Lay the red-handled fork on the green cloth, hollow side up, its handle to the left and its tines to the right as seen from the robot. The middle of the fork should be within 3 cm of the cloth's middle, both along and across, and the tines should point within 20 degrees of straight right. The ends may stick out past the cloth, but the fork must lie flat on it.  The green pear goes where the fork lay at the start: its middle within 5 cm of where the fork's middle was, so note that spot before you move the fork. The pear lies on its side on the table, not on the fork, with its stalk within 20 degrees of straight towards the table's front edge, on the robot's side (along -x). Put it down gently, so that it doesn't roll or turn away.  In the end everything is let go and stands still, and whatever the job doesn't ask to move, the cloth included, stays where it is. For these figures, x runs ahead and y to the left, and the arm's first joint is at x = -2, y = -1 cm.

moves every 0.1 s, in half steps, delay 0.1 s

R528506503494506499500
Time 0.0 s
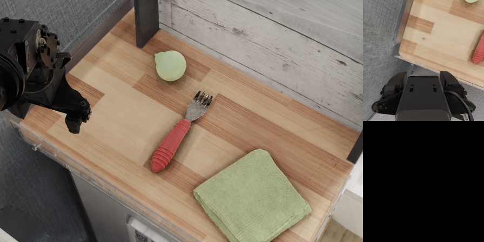C558 R465629328491597521404486525052

R561514506488514499500
R577520509486520499500
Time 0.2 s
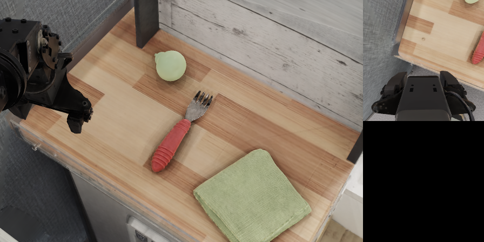C558 R467629328492598519404487525052

R553514507490516501500
R551512507490514499500
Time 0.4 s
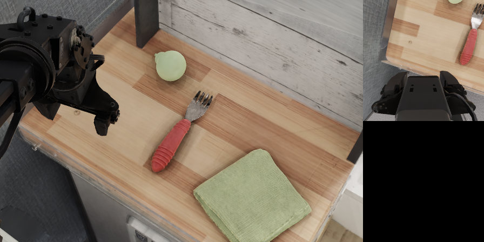C558 R473631329494598516405489530052

R565514510488516497500
R581518510486520497500
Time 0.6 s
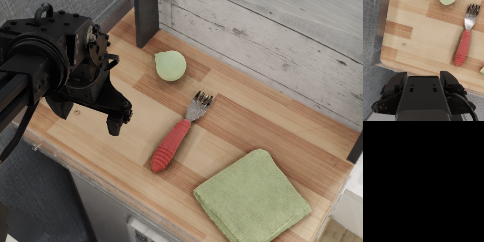C558 R478632330495599513406491533052

R553514505490514499500
R549516503490514499500
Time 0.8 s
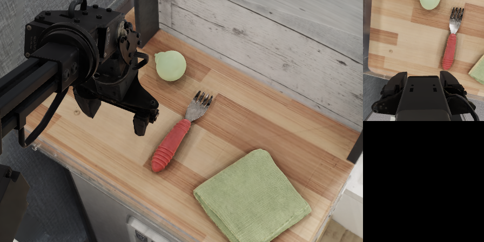C558 R484633331497599510408493538052

R553520503488514497500
R557524503488516497500
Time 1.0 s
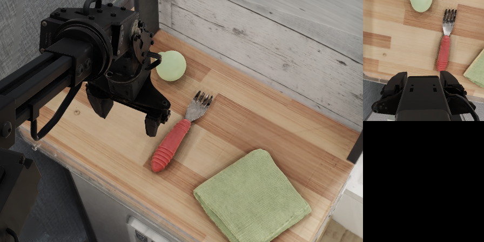C558 R488635331498600507409495541052

R546520502490514499500
R532512501494512501500
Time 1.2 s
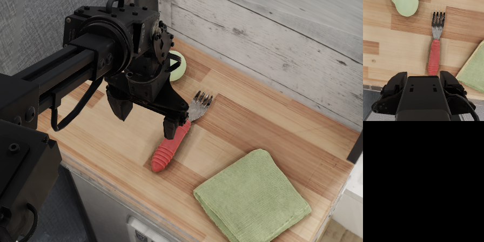C558 R493637332500600503410498544052

R520516498496508500500
R512520495
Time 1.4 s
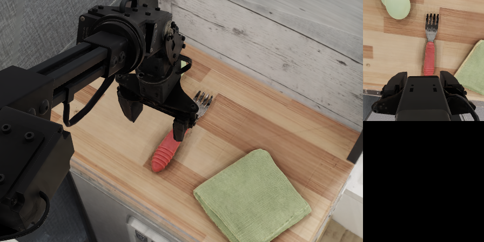C558 R495638332500600502411499545052

R508522495
R507520493
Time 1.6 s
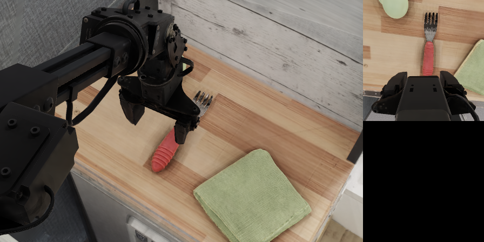C558 R495639332500600501411499546052

R507520491498506502500
R507522489498506502500
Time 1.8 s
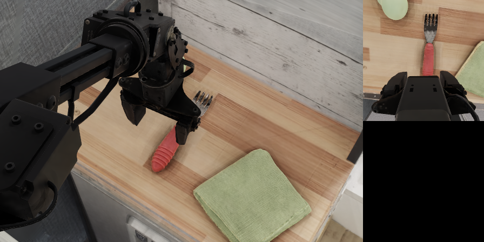C558 R496640332500600502411499546052

R507522489496504502500
R505520491
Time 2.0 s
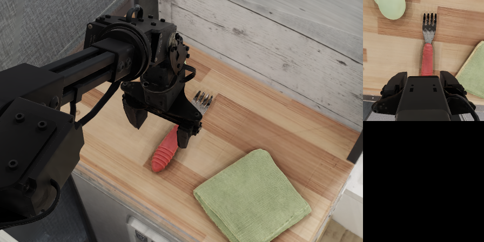C558 R496642331500600502411499546052

R503514494498506502500
R503508494498506502500
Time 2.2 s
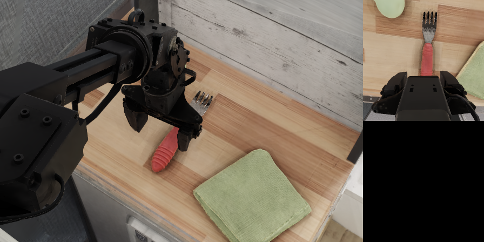C558 R496643331500600502411499545052

R505506493
R506504495
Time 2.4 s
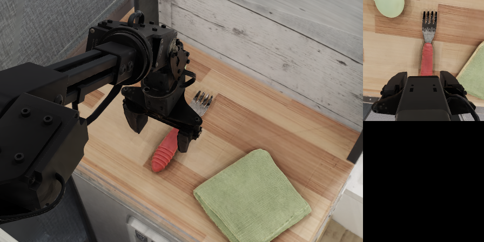C558 R496643331500600502411499546052

R504504496
R503506494
R504504496
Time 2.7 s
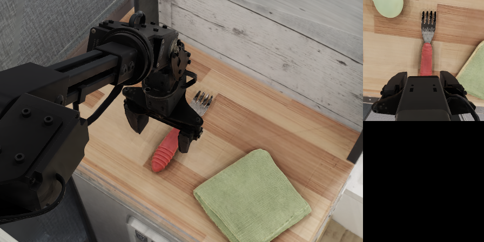C558 R496643331500600501411499546052

R502504496
hold
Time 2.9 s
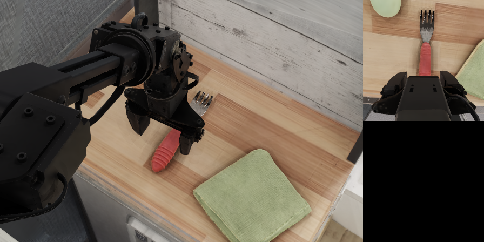C558 R497644331500600501411499547052

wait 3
R502504500
R506510499
R506512497
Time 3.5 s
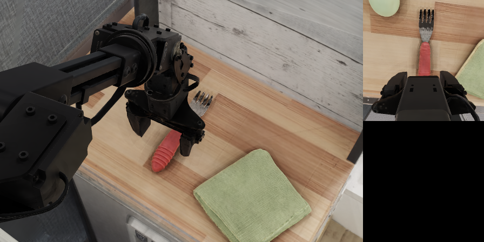C558 R497644330500600501412500547052

R504514498
R502514500
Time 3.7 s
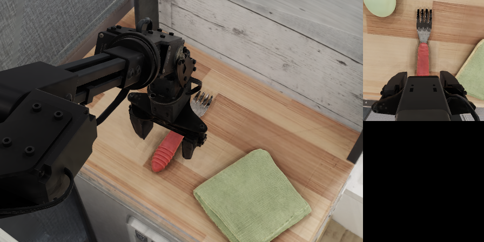C558 R497645330500600500412500548052

R502514500
R502512500
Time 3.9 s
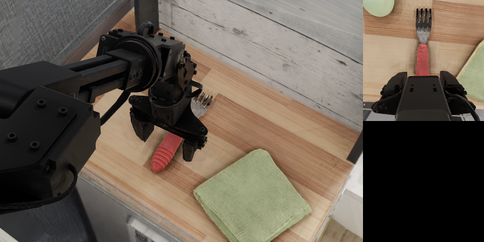C558 R498647330500600500412500548052

R502514500
R502514500
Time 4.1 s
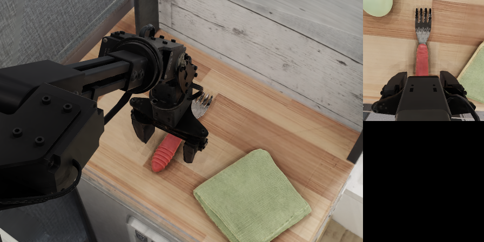C558 R498648330500600501412500548052

R500514500
R500514500
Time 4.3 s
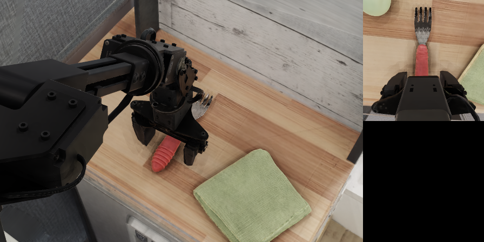C558 R498649330500600500412500548052

R500512500
R500514498
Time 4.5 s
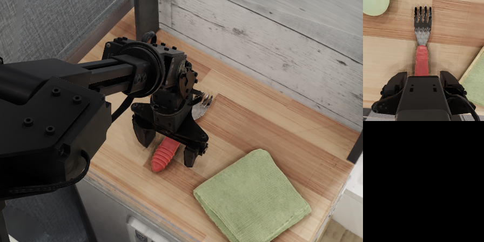C558 R498651330500600500412500548052

R500514500
R500514500
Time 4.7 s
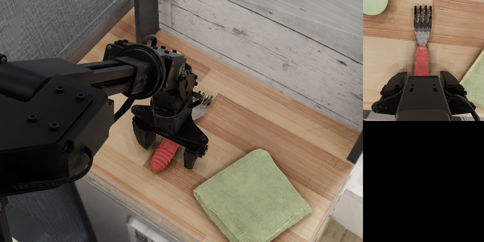C558 R498652330500600500412500548052

R500514500
R500500500
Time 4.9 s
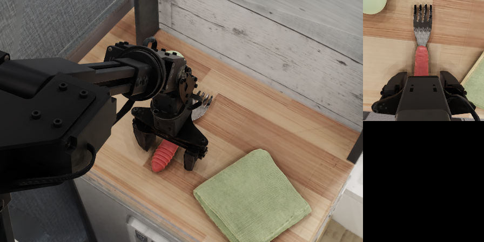C558 R498652330500600500412500547052

R500500500
hold
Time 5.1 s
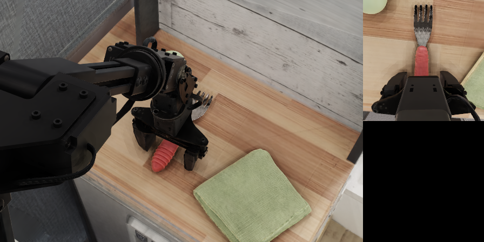C558 R498652330500600501412500547052

hold
R500502500
R500500500
R500500500500500500494
R500500500500500500494
R500500500500500500488
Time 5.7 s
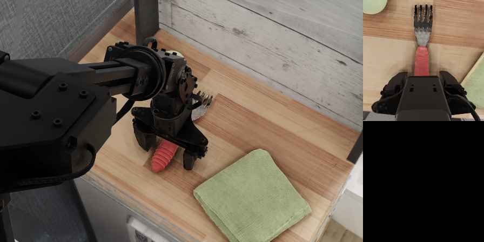C558 R498652330500600501412500547049

R500500500500500500488
R500500500500500500488
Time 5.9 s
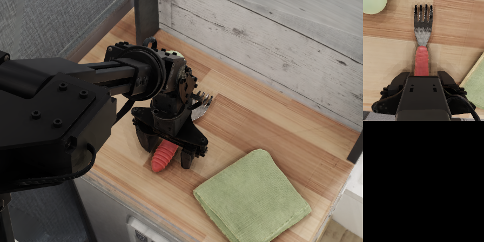C558 R498652330500600501412500547041

R500500500500500500488
R500500500500500500488
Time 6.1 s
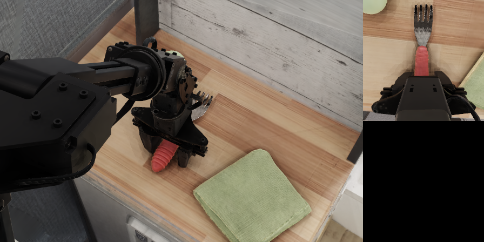C558 R498652330500600501412500547032

R500500500500500500488
R500500500500500500488
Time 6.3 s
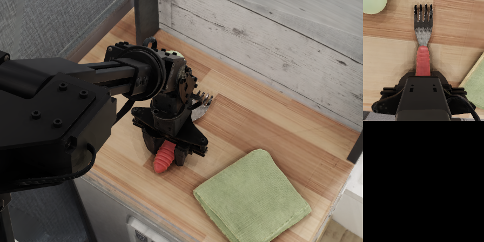C558 R498652330500600501412500547025

R500500500500500500488
R500500500500500500494
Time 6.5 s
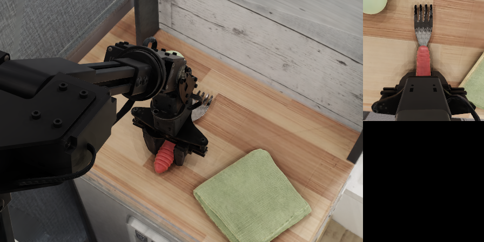C558 R498652330500600501412500547024

R500500500500500500494
R500500500500500500494
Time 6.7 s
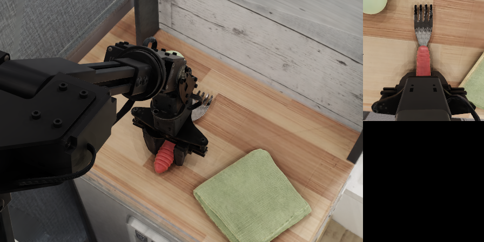C558 R498652330500600501412500547024

R500500500500500500504
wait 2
R500472500500508500500
R500446500500518500500
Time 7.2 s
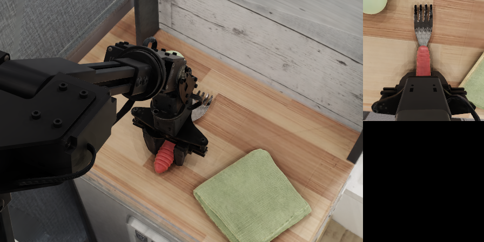C558 R498652330500600500412500548024

R502446502502530500500
R507454507506538497500
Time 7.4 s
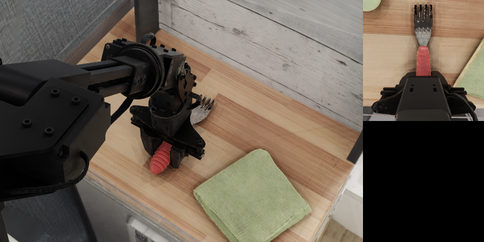C558 R497649328498600497416500555024

R515464505506540497500
R516466502506540497500
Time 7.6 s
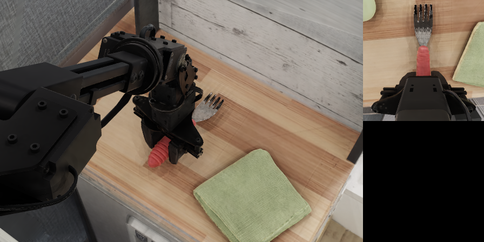C558 R497646328498600498425500566024

R520470500504540498500
R524474500504540498500
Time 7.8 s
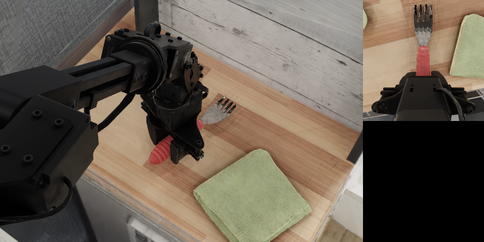C558 R499644327498600498436500576024

R526482498504540498500
R528484497506540495500
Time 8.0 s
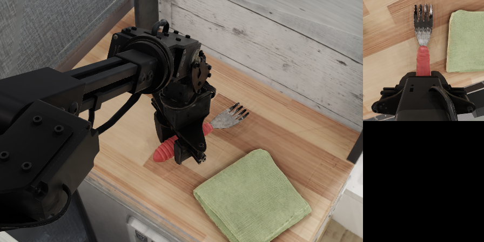C558 R501643326498600498447500585024

R528486495506540495500
R528486495504540498500
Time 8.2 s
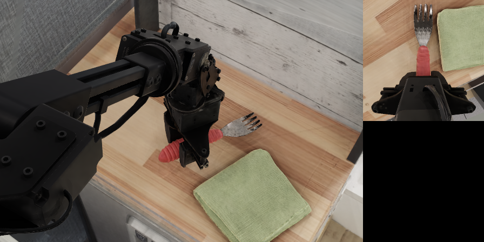C558 R503643325498600499460501592024

R530486495504540498500
R530488495504540496500
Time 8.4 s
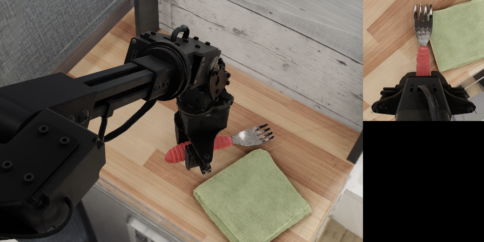C558 R505643324498600499474501597024

R528490495504540496500
R527490493504540498500
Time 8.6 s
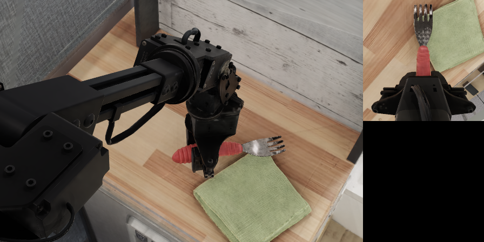C558 R507643323498600499488500599024

R530488495504540498500
R528490495502542498500
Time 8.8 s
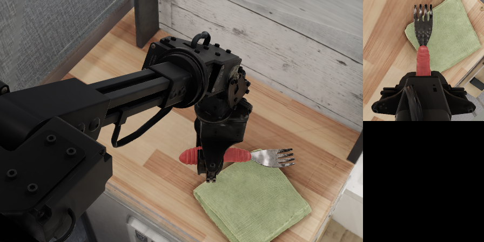C558 R510642322499600500503500600024

R527492493502540498500
R527494493502540498500
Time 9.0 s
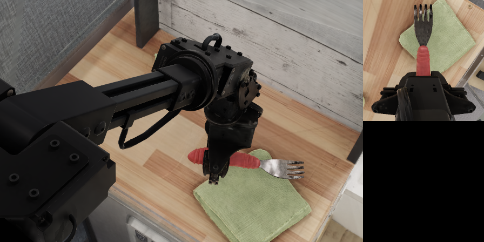C558 R512642321499600500517500598024

R527498493502540498500
R524504494502540498500
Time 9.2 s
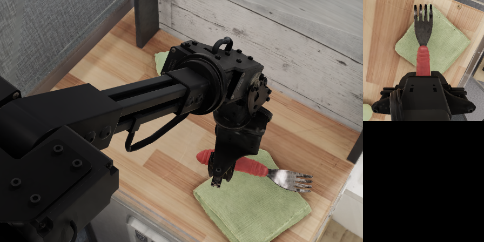C558 R514642320500600501532500595024

R516504498502524498500
R508506501502512498500
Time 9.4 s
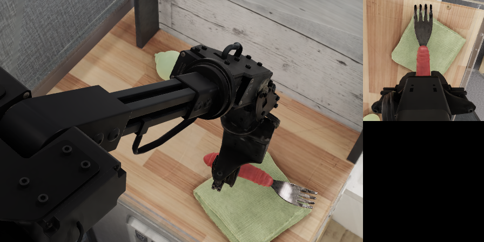C558 R516643319499600500543500590024

R502508502502510498500
R502512502502510498500
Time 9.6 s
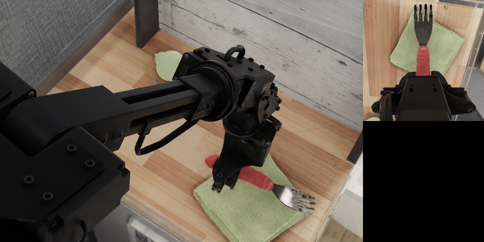C558 R516643319499600500546500589024

R502512500502510500500
R500514498500512500500
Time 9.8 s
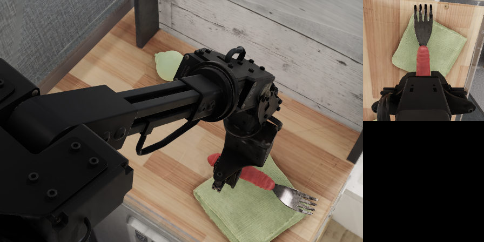C558 R517644319500600501549499587024

R502514498500512500500
R500508500500506500500
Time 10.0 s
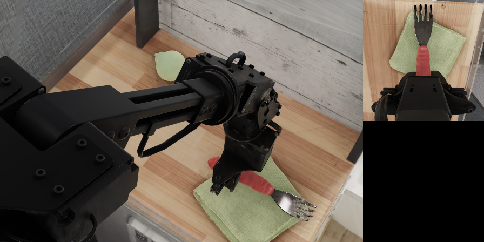C558 R517646319500600500552500585024

hold
hold
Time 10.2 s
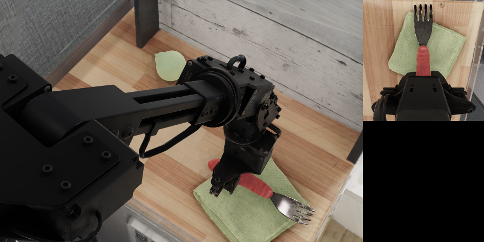C558 R517646319500600500554500584024

hold
R500506500
R500512500
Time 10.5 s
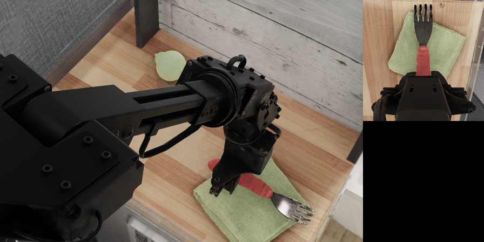C558 R517646319500600500554500584024

R498514498
R498512498
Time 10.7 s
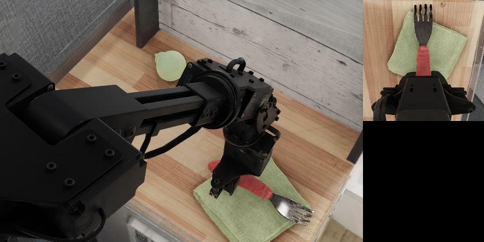C558 R517648319500600500554499584024

R500508498
R500504500500500500514
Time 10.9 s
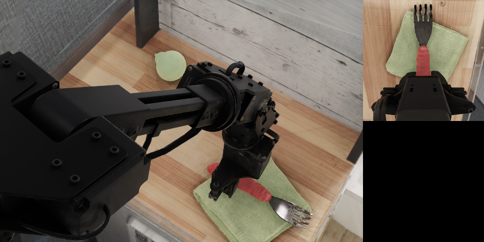C558 R517649319500600500554500584024

R500502500500500500513
R500500500500500500509
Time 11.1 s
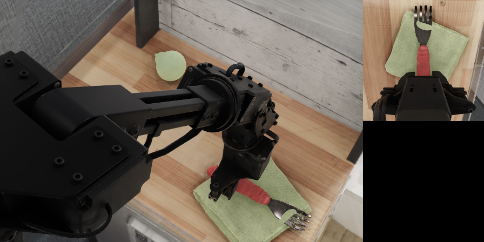C558 R517649319500600500554500584031

hold
hold
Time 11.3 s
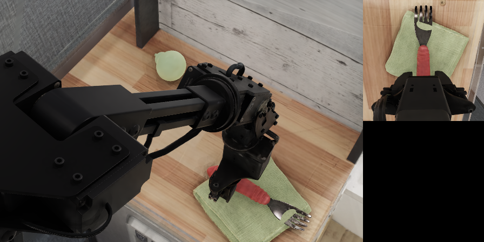C558 R517649319500600500554500584035

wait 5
R500460500500502500500
R500418500502506500500
R493410529504510498516
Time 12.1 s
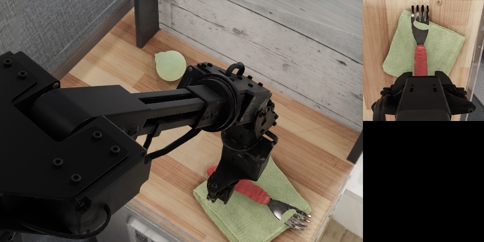C558 R516647317498600498555503584035

R488416561507512493516
R479454572504510496510
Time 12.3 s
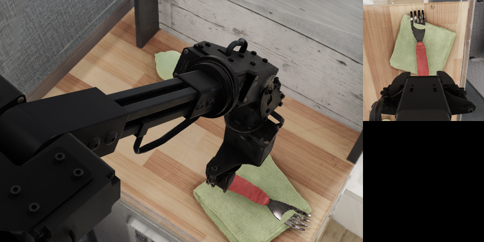C558 R516639319499600499561502579046

R472476581504506496500
R473488573504504498500
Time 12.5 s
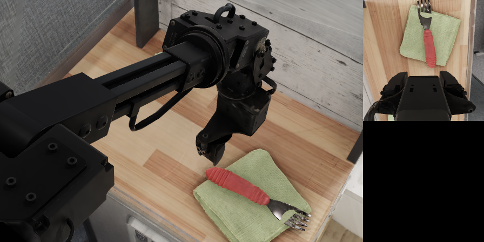C558 R514634327501600501565499576051

R470498569500502500500
R469498571500504500500
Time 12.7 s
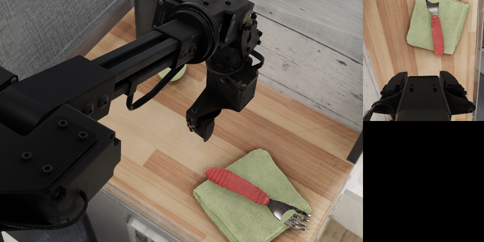C558 R512634333501600501567499575051

R469496571502504498500
R468496569502506500500
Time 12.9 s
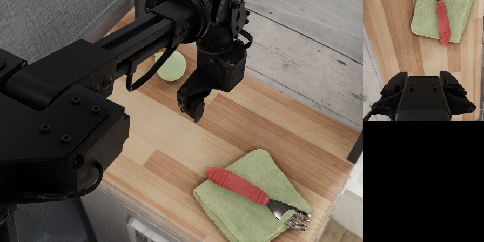C558 R509634340501600501569499573051

R469496573500506500500
R470496569500504500500
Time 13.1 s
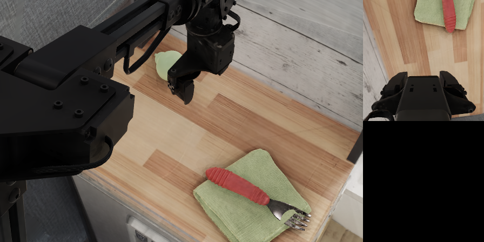C558 R507634346501600501571499570051

R470504563502504500500
R471508555502506500500
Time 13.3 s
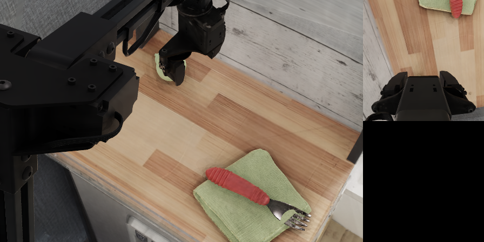C558 R504634352501600501573499568051

R472508547500504500500
R478506538
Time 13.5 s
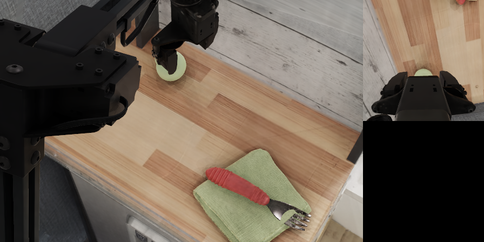C558 R502635357501600501575498566051

R484510522
R489514509
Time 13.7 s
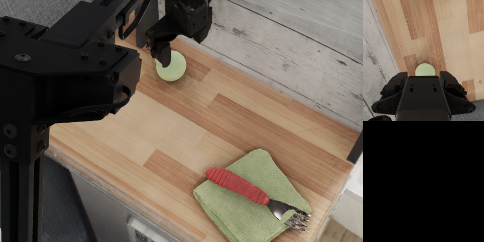C558 R500637360501600500575499566051

R490514505
R490512503
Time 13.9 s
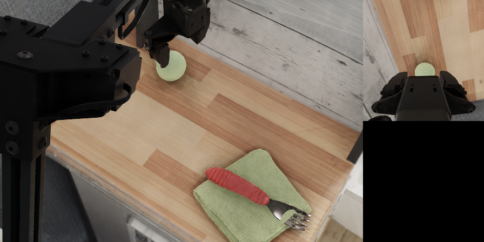C558 R500637360501600500575499566051

R488514501
R490514499
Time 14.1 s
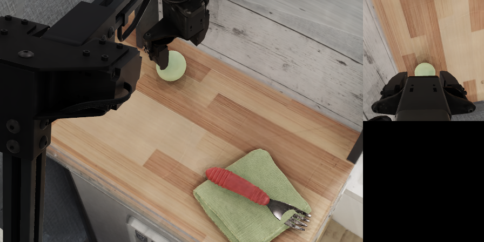C558 R500639360501600500575499566051

R490514499
R490512501
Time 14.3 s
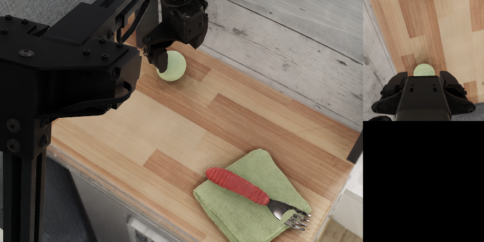C558 R499640360501600500575499566051

R490508503
R492504503
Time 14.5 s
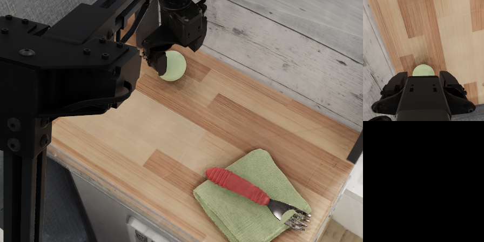C558 R499641360501600500575499566051

R492500503
R492498503
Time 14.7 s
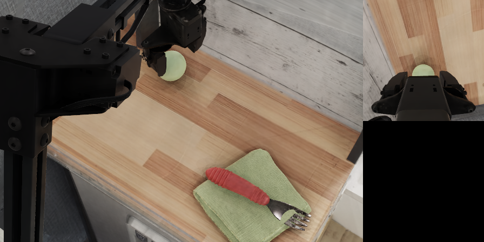C558 R499641360501600500575499566051

R492498503
R496500500
hold
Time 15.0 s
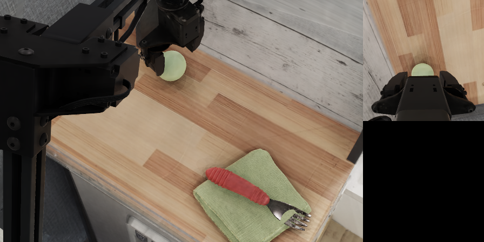C558 R498641360501600500575499566051

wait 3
R497506506
R495516511502502498500
R499522508
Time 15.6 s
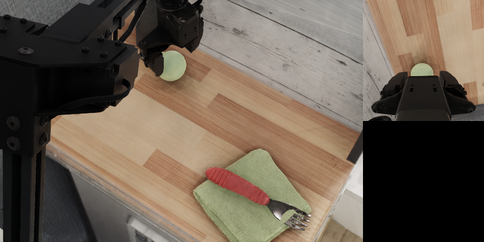C558 R498642360501600500575499566051

R498522504
R500520500
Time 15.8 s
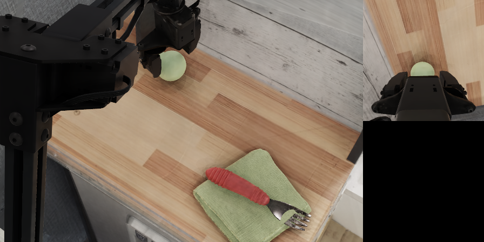C558 R497644361502600501575498566051

R502518498
R502518498
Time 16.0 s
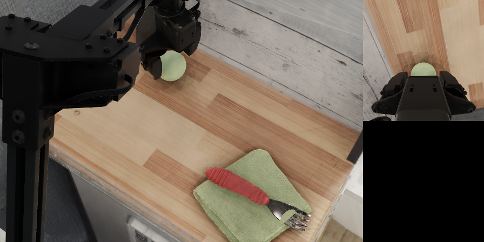C558 R497646362502600502575498566051

R500518500
R500516498
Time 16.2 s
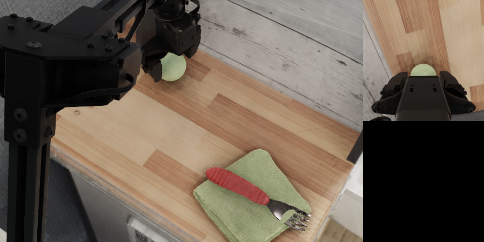C558 R497647362502600502575498566051

R502514498
R502508498498500502495
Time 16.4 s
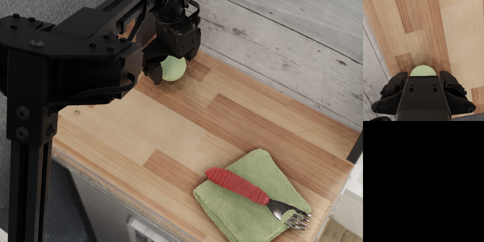C558 R497649362502600501575498566051

R500504498498500502495
R502502498498500500494
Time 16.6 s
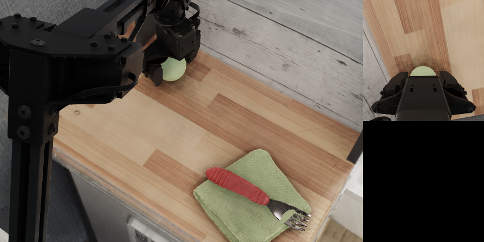C558 R497649362502600501575498566048

R502502500500500500494
R502502500500500500494
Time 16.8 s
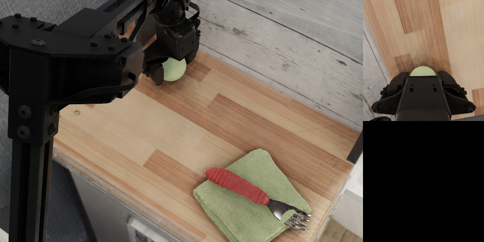C558 R497649362502600501575498566045

R502502498498500500494
R502500498500500500494
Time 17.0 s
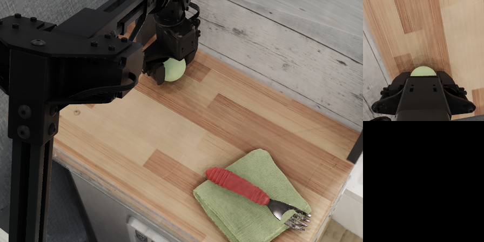C558 R497649362502600501575498566041

R502502500500500500495
R502500500500500500495
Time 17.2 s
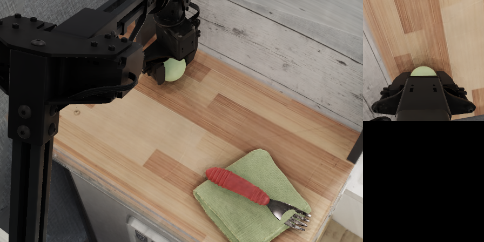C558 R497649362502600501575498566041

R500502498498500500507
hold
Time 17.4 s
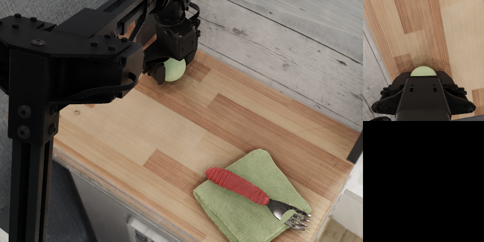C558 R497649362502600501575498566040

hold
hold
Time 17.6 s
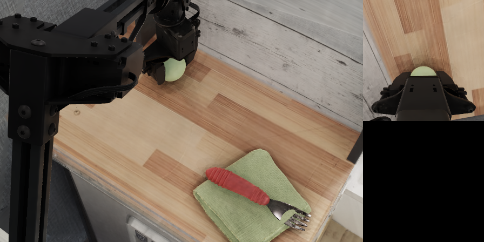C558 R497649362502600501575498566040

R495466492500494500500
R491432485500490500500
R492440485500478500500
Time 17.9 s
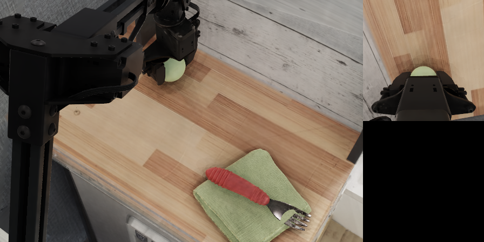C558 R497648360501600499574499567040

R495452494506464499500
R495472490502460500500
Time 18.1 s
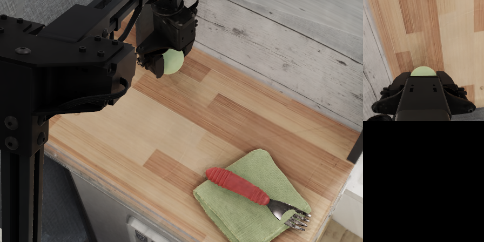C558 R497643360501600501568499574040

R497476486500462500500
R499474486502462500500
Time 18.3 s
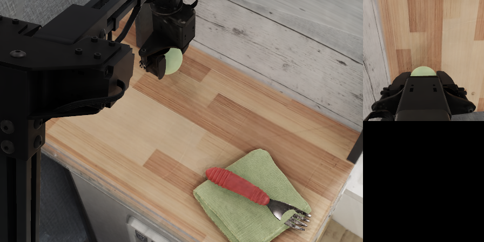C558 R496642359501600500556499583040

R500476484504462500500
R502480482502462500500
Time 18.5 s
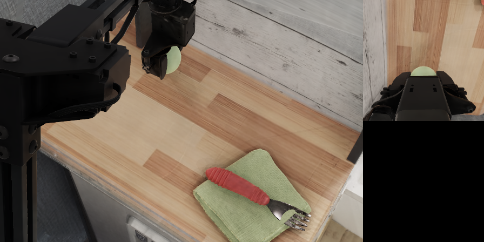C558 R496640357500600500544500590040

R504482482502462498500
R504484483504462500500
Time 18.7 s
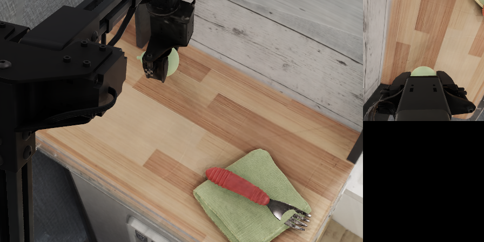C558 R495639355500600500530500595040

R504488482502462500500
R506488481502462498500
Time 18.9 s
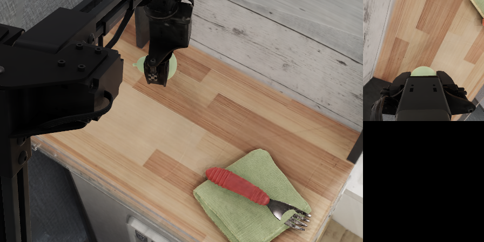C558 R495639353499600499515502599040

R508488481504464498500
R510488481504464498500
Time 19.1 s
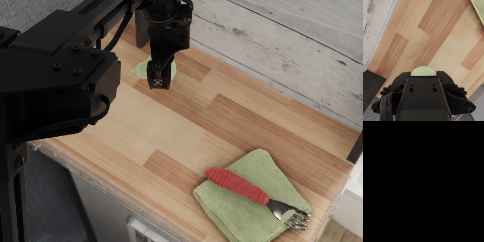C558 R495639352499600499501502600040

R512488479504464500500
R510490481504462500500
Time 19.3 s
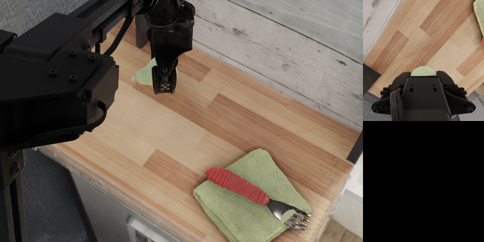C558 R495639350499600499487501599040

R510490481504464498500
R508490481502464498500
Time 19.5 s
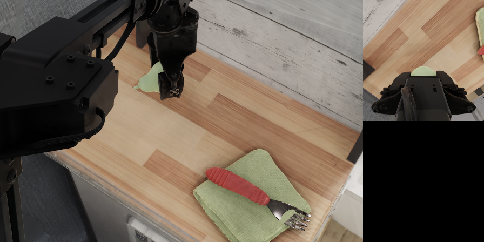C558 R496639348499600499473501596040

R510490479502464500500
R510490481504462500500
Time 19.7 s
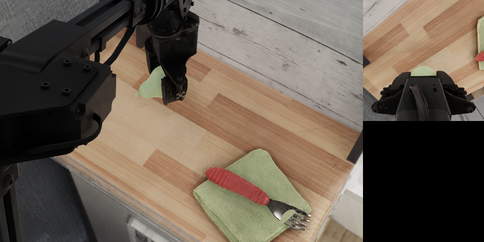C558 R497639346498600499460501592040

R510490479504464498500
R508492479502464498500
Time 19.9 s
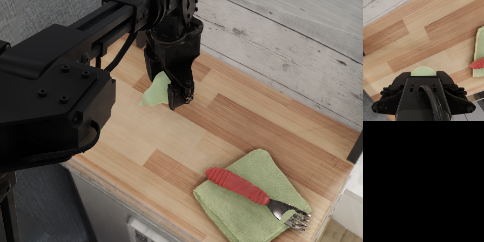C558 R497639344498600499447500585040

R510494481502462500500
R510496483504464500500
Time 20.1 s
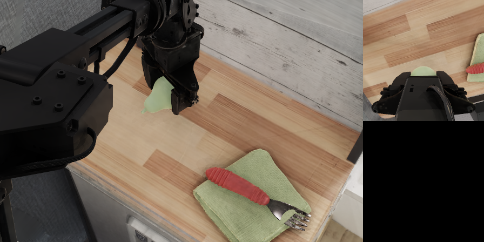C558 R498639342498600498436500577040

R510498483504464500500
R509502487504464498500
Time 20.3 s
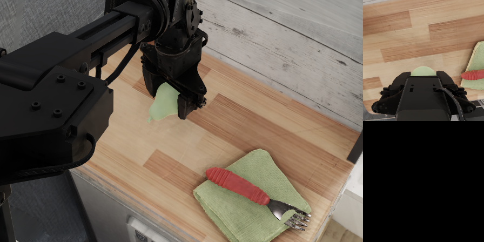C558 R499639340498600498425500567040

R507506491504464498500
R508518497502474500500
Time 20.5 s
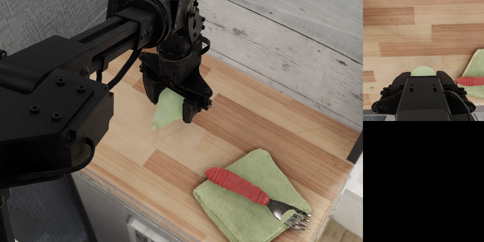C558 R499641339499600499417500556040

R510526499502488500500
R508526501502494500500
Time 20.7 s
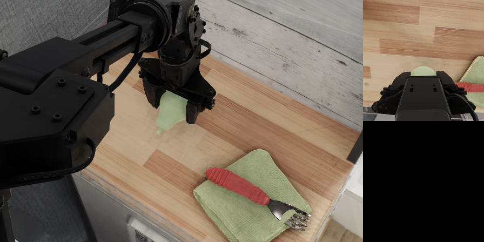C558 R500642340500600500413499549040

R506528497500494500500
R504520498500494500500
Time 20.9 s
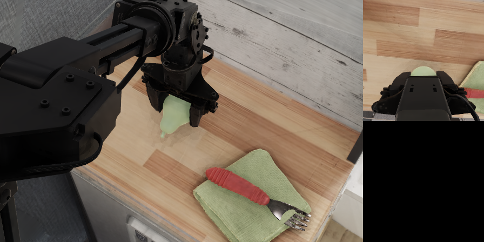C558 R501644340500600501411500546040

R504514498
R504514498
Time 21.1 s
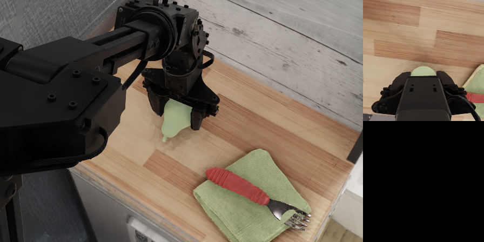C558 R501646340500600501411500545040

R501516494
R501512494
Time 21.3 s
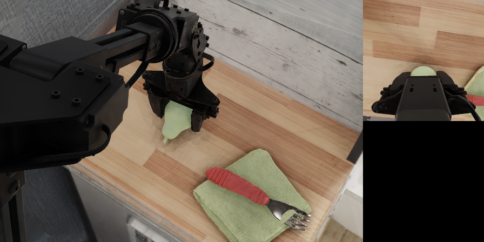C558 R501648340500600501410500544040

R502510496
R502512496
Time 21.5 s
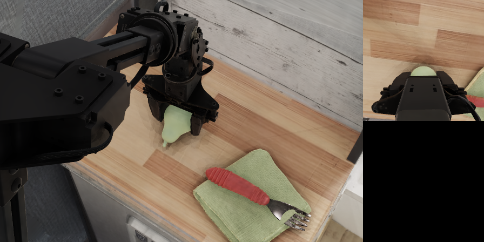C558 R501649340500600501410500544040

R502508496
R502504496
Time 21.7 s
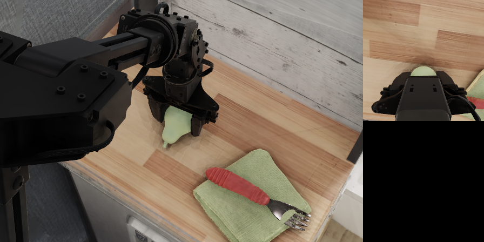C558 R501649340500600501410500544040

R502502496
R502502496
R502504496
R500504496
hold
R500500498498502500514
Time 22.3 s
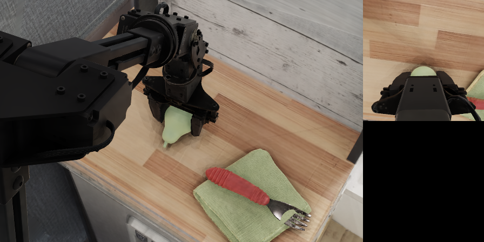C558 R501649340500600501410500544040

R500500498498502500512
R502502496498500500508
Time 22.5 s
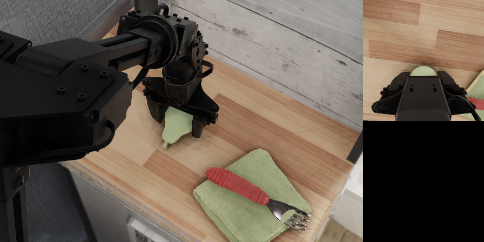C558 R501650339500600501410500544047

hold
hold
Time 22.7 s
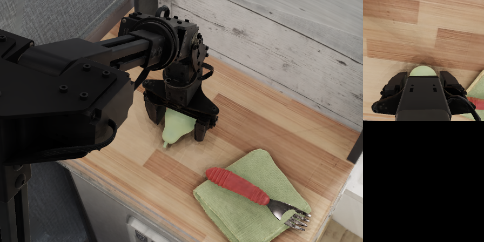C558 R501650339500600500410500544051

hold
R500468502
R498440502
R498424500
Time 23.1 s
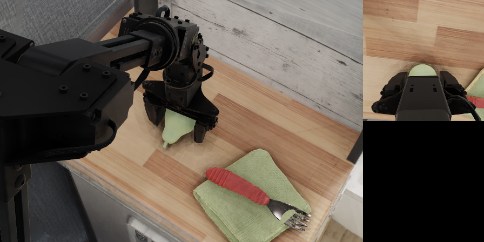C558 R501649338499600498410500545051

R498414502508500497500
R494416497508500497500
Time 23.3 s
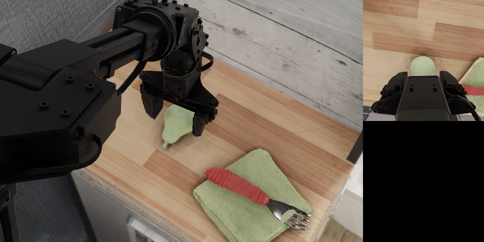C558 R500643337498600497411500545051

R491418491
R496446496
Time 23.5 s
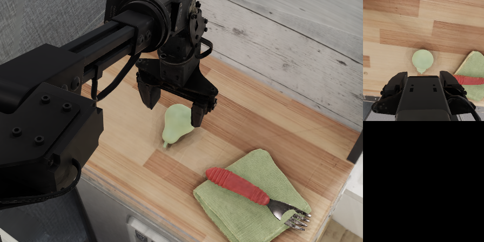C558 R500635336498600498411500545051

R498474504
R501490506
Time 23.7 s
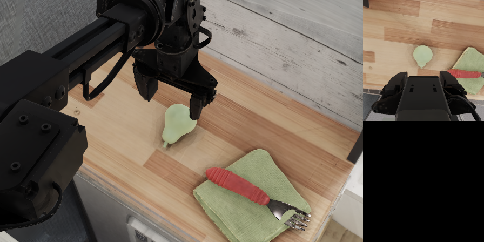C558 R499632335499600499411499545051

R501490506
R498490504
R498490504
R500492504
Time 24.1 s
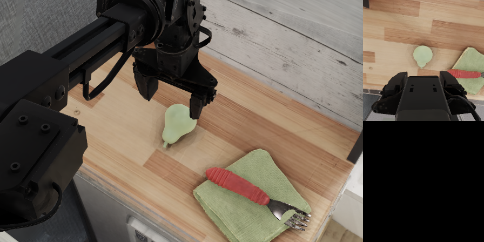C558 R499631335499600500411499545051

R500494502
hold
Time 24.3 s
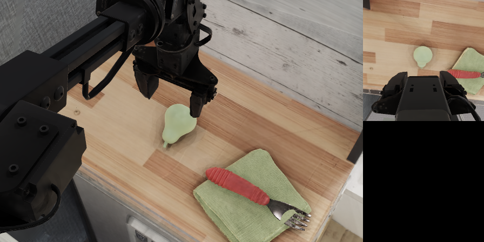C558 R500631336499600500411499545051

hold
hold
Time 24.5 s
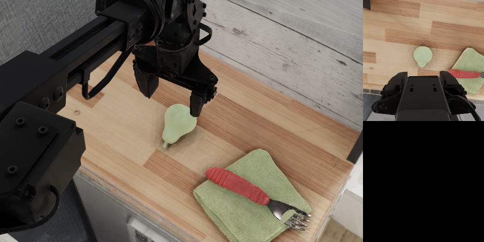C558 R500630336499600500411499545051

hold
hold
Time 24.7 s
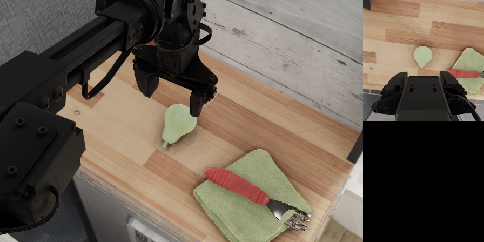C558 R500630336499600500411499545051

hold
hold
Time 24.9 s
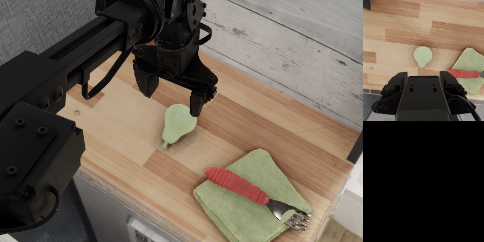C558 R500630336499600500411499545051

hold
hold
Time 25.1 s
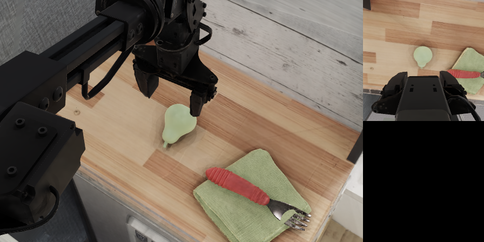C558 R500630336499600500411499545051

hold
hold
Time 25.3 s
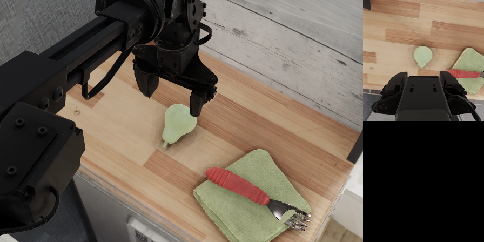C558 R500630336499600500411499545051

hold
hold
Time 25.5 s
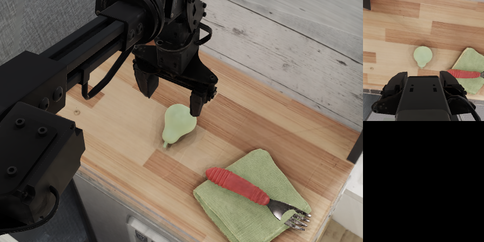C558 R500630336499600500411499545051

done
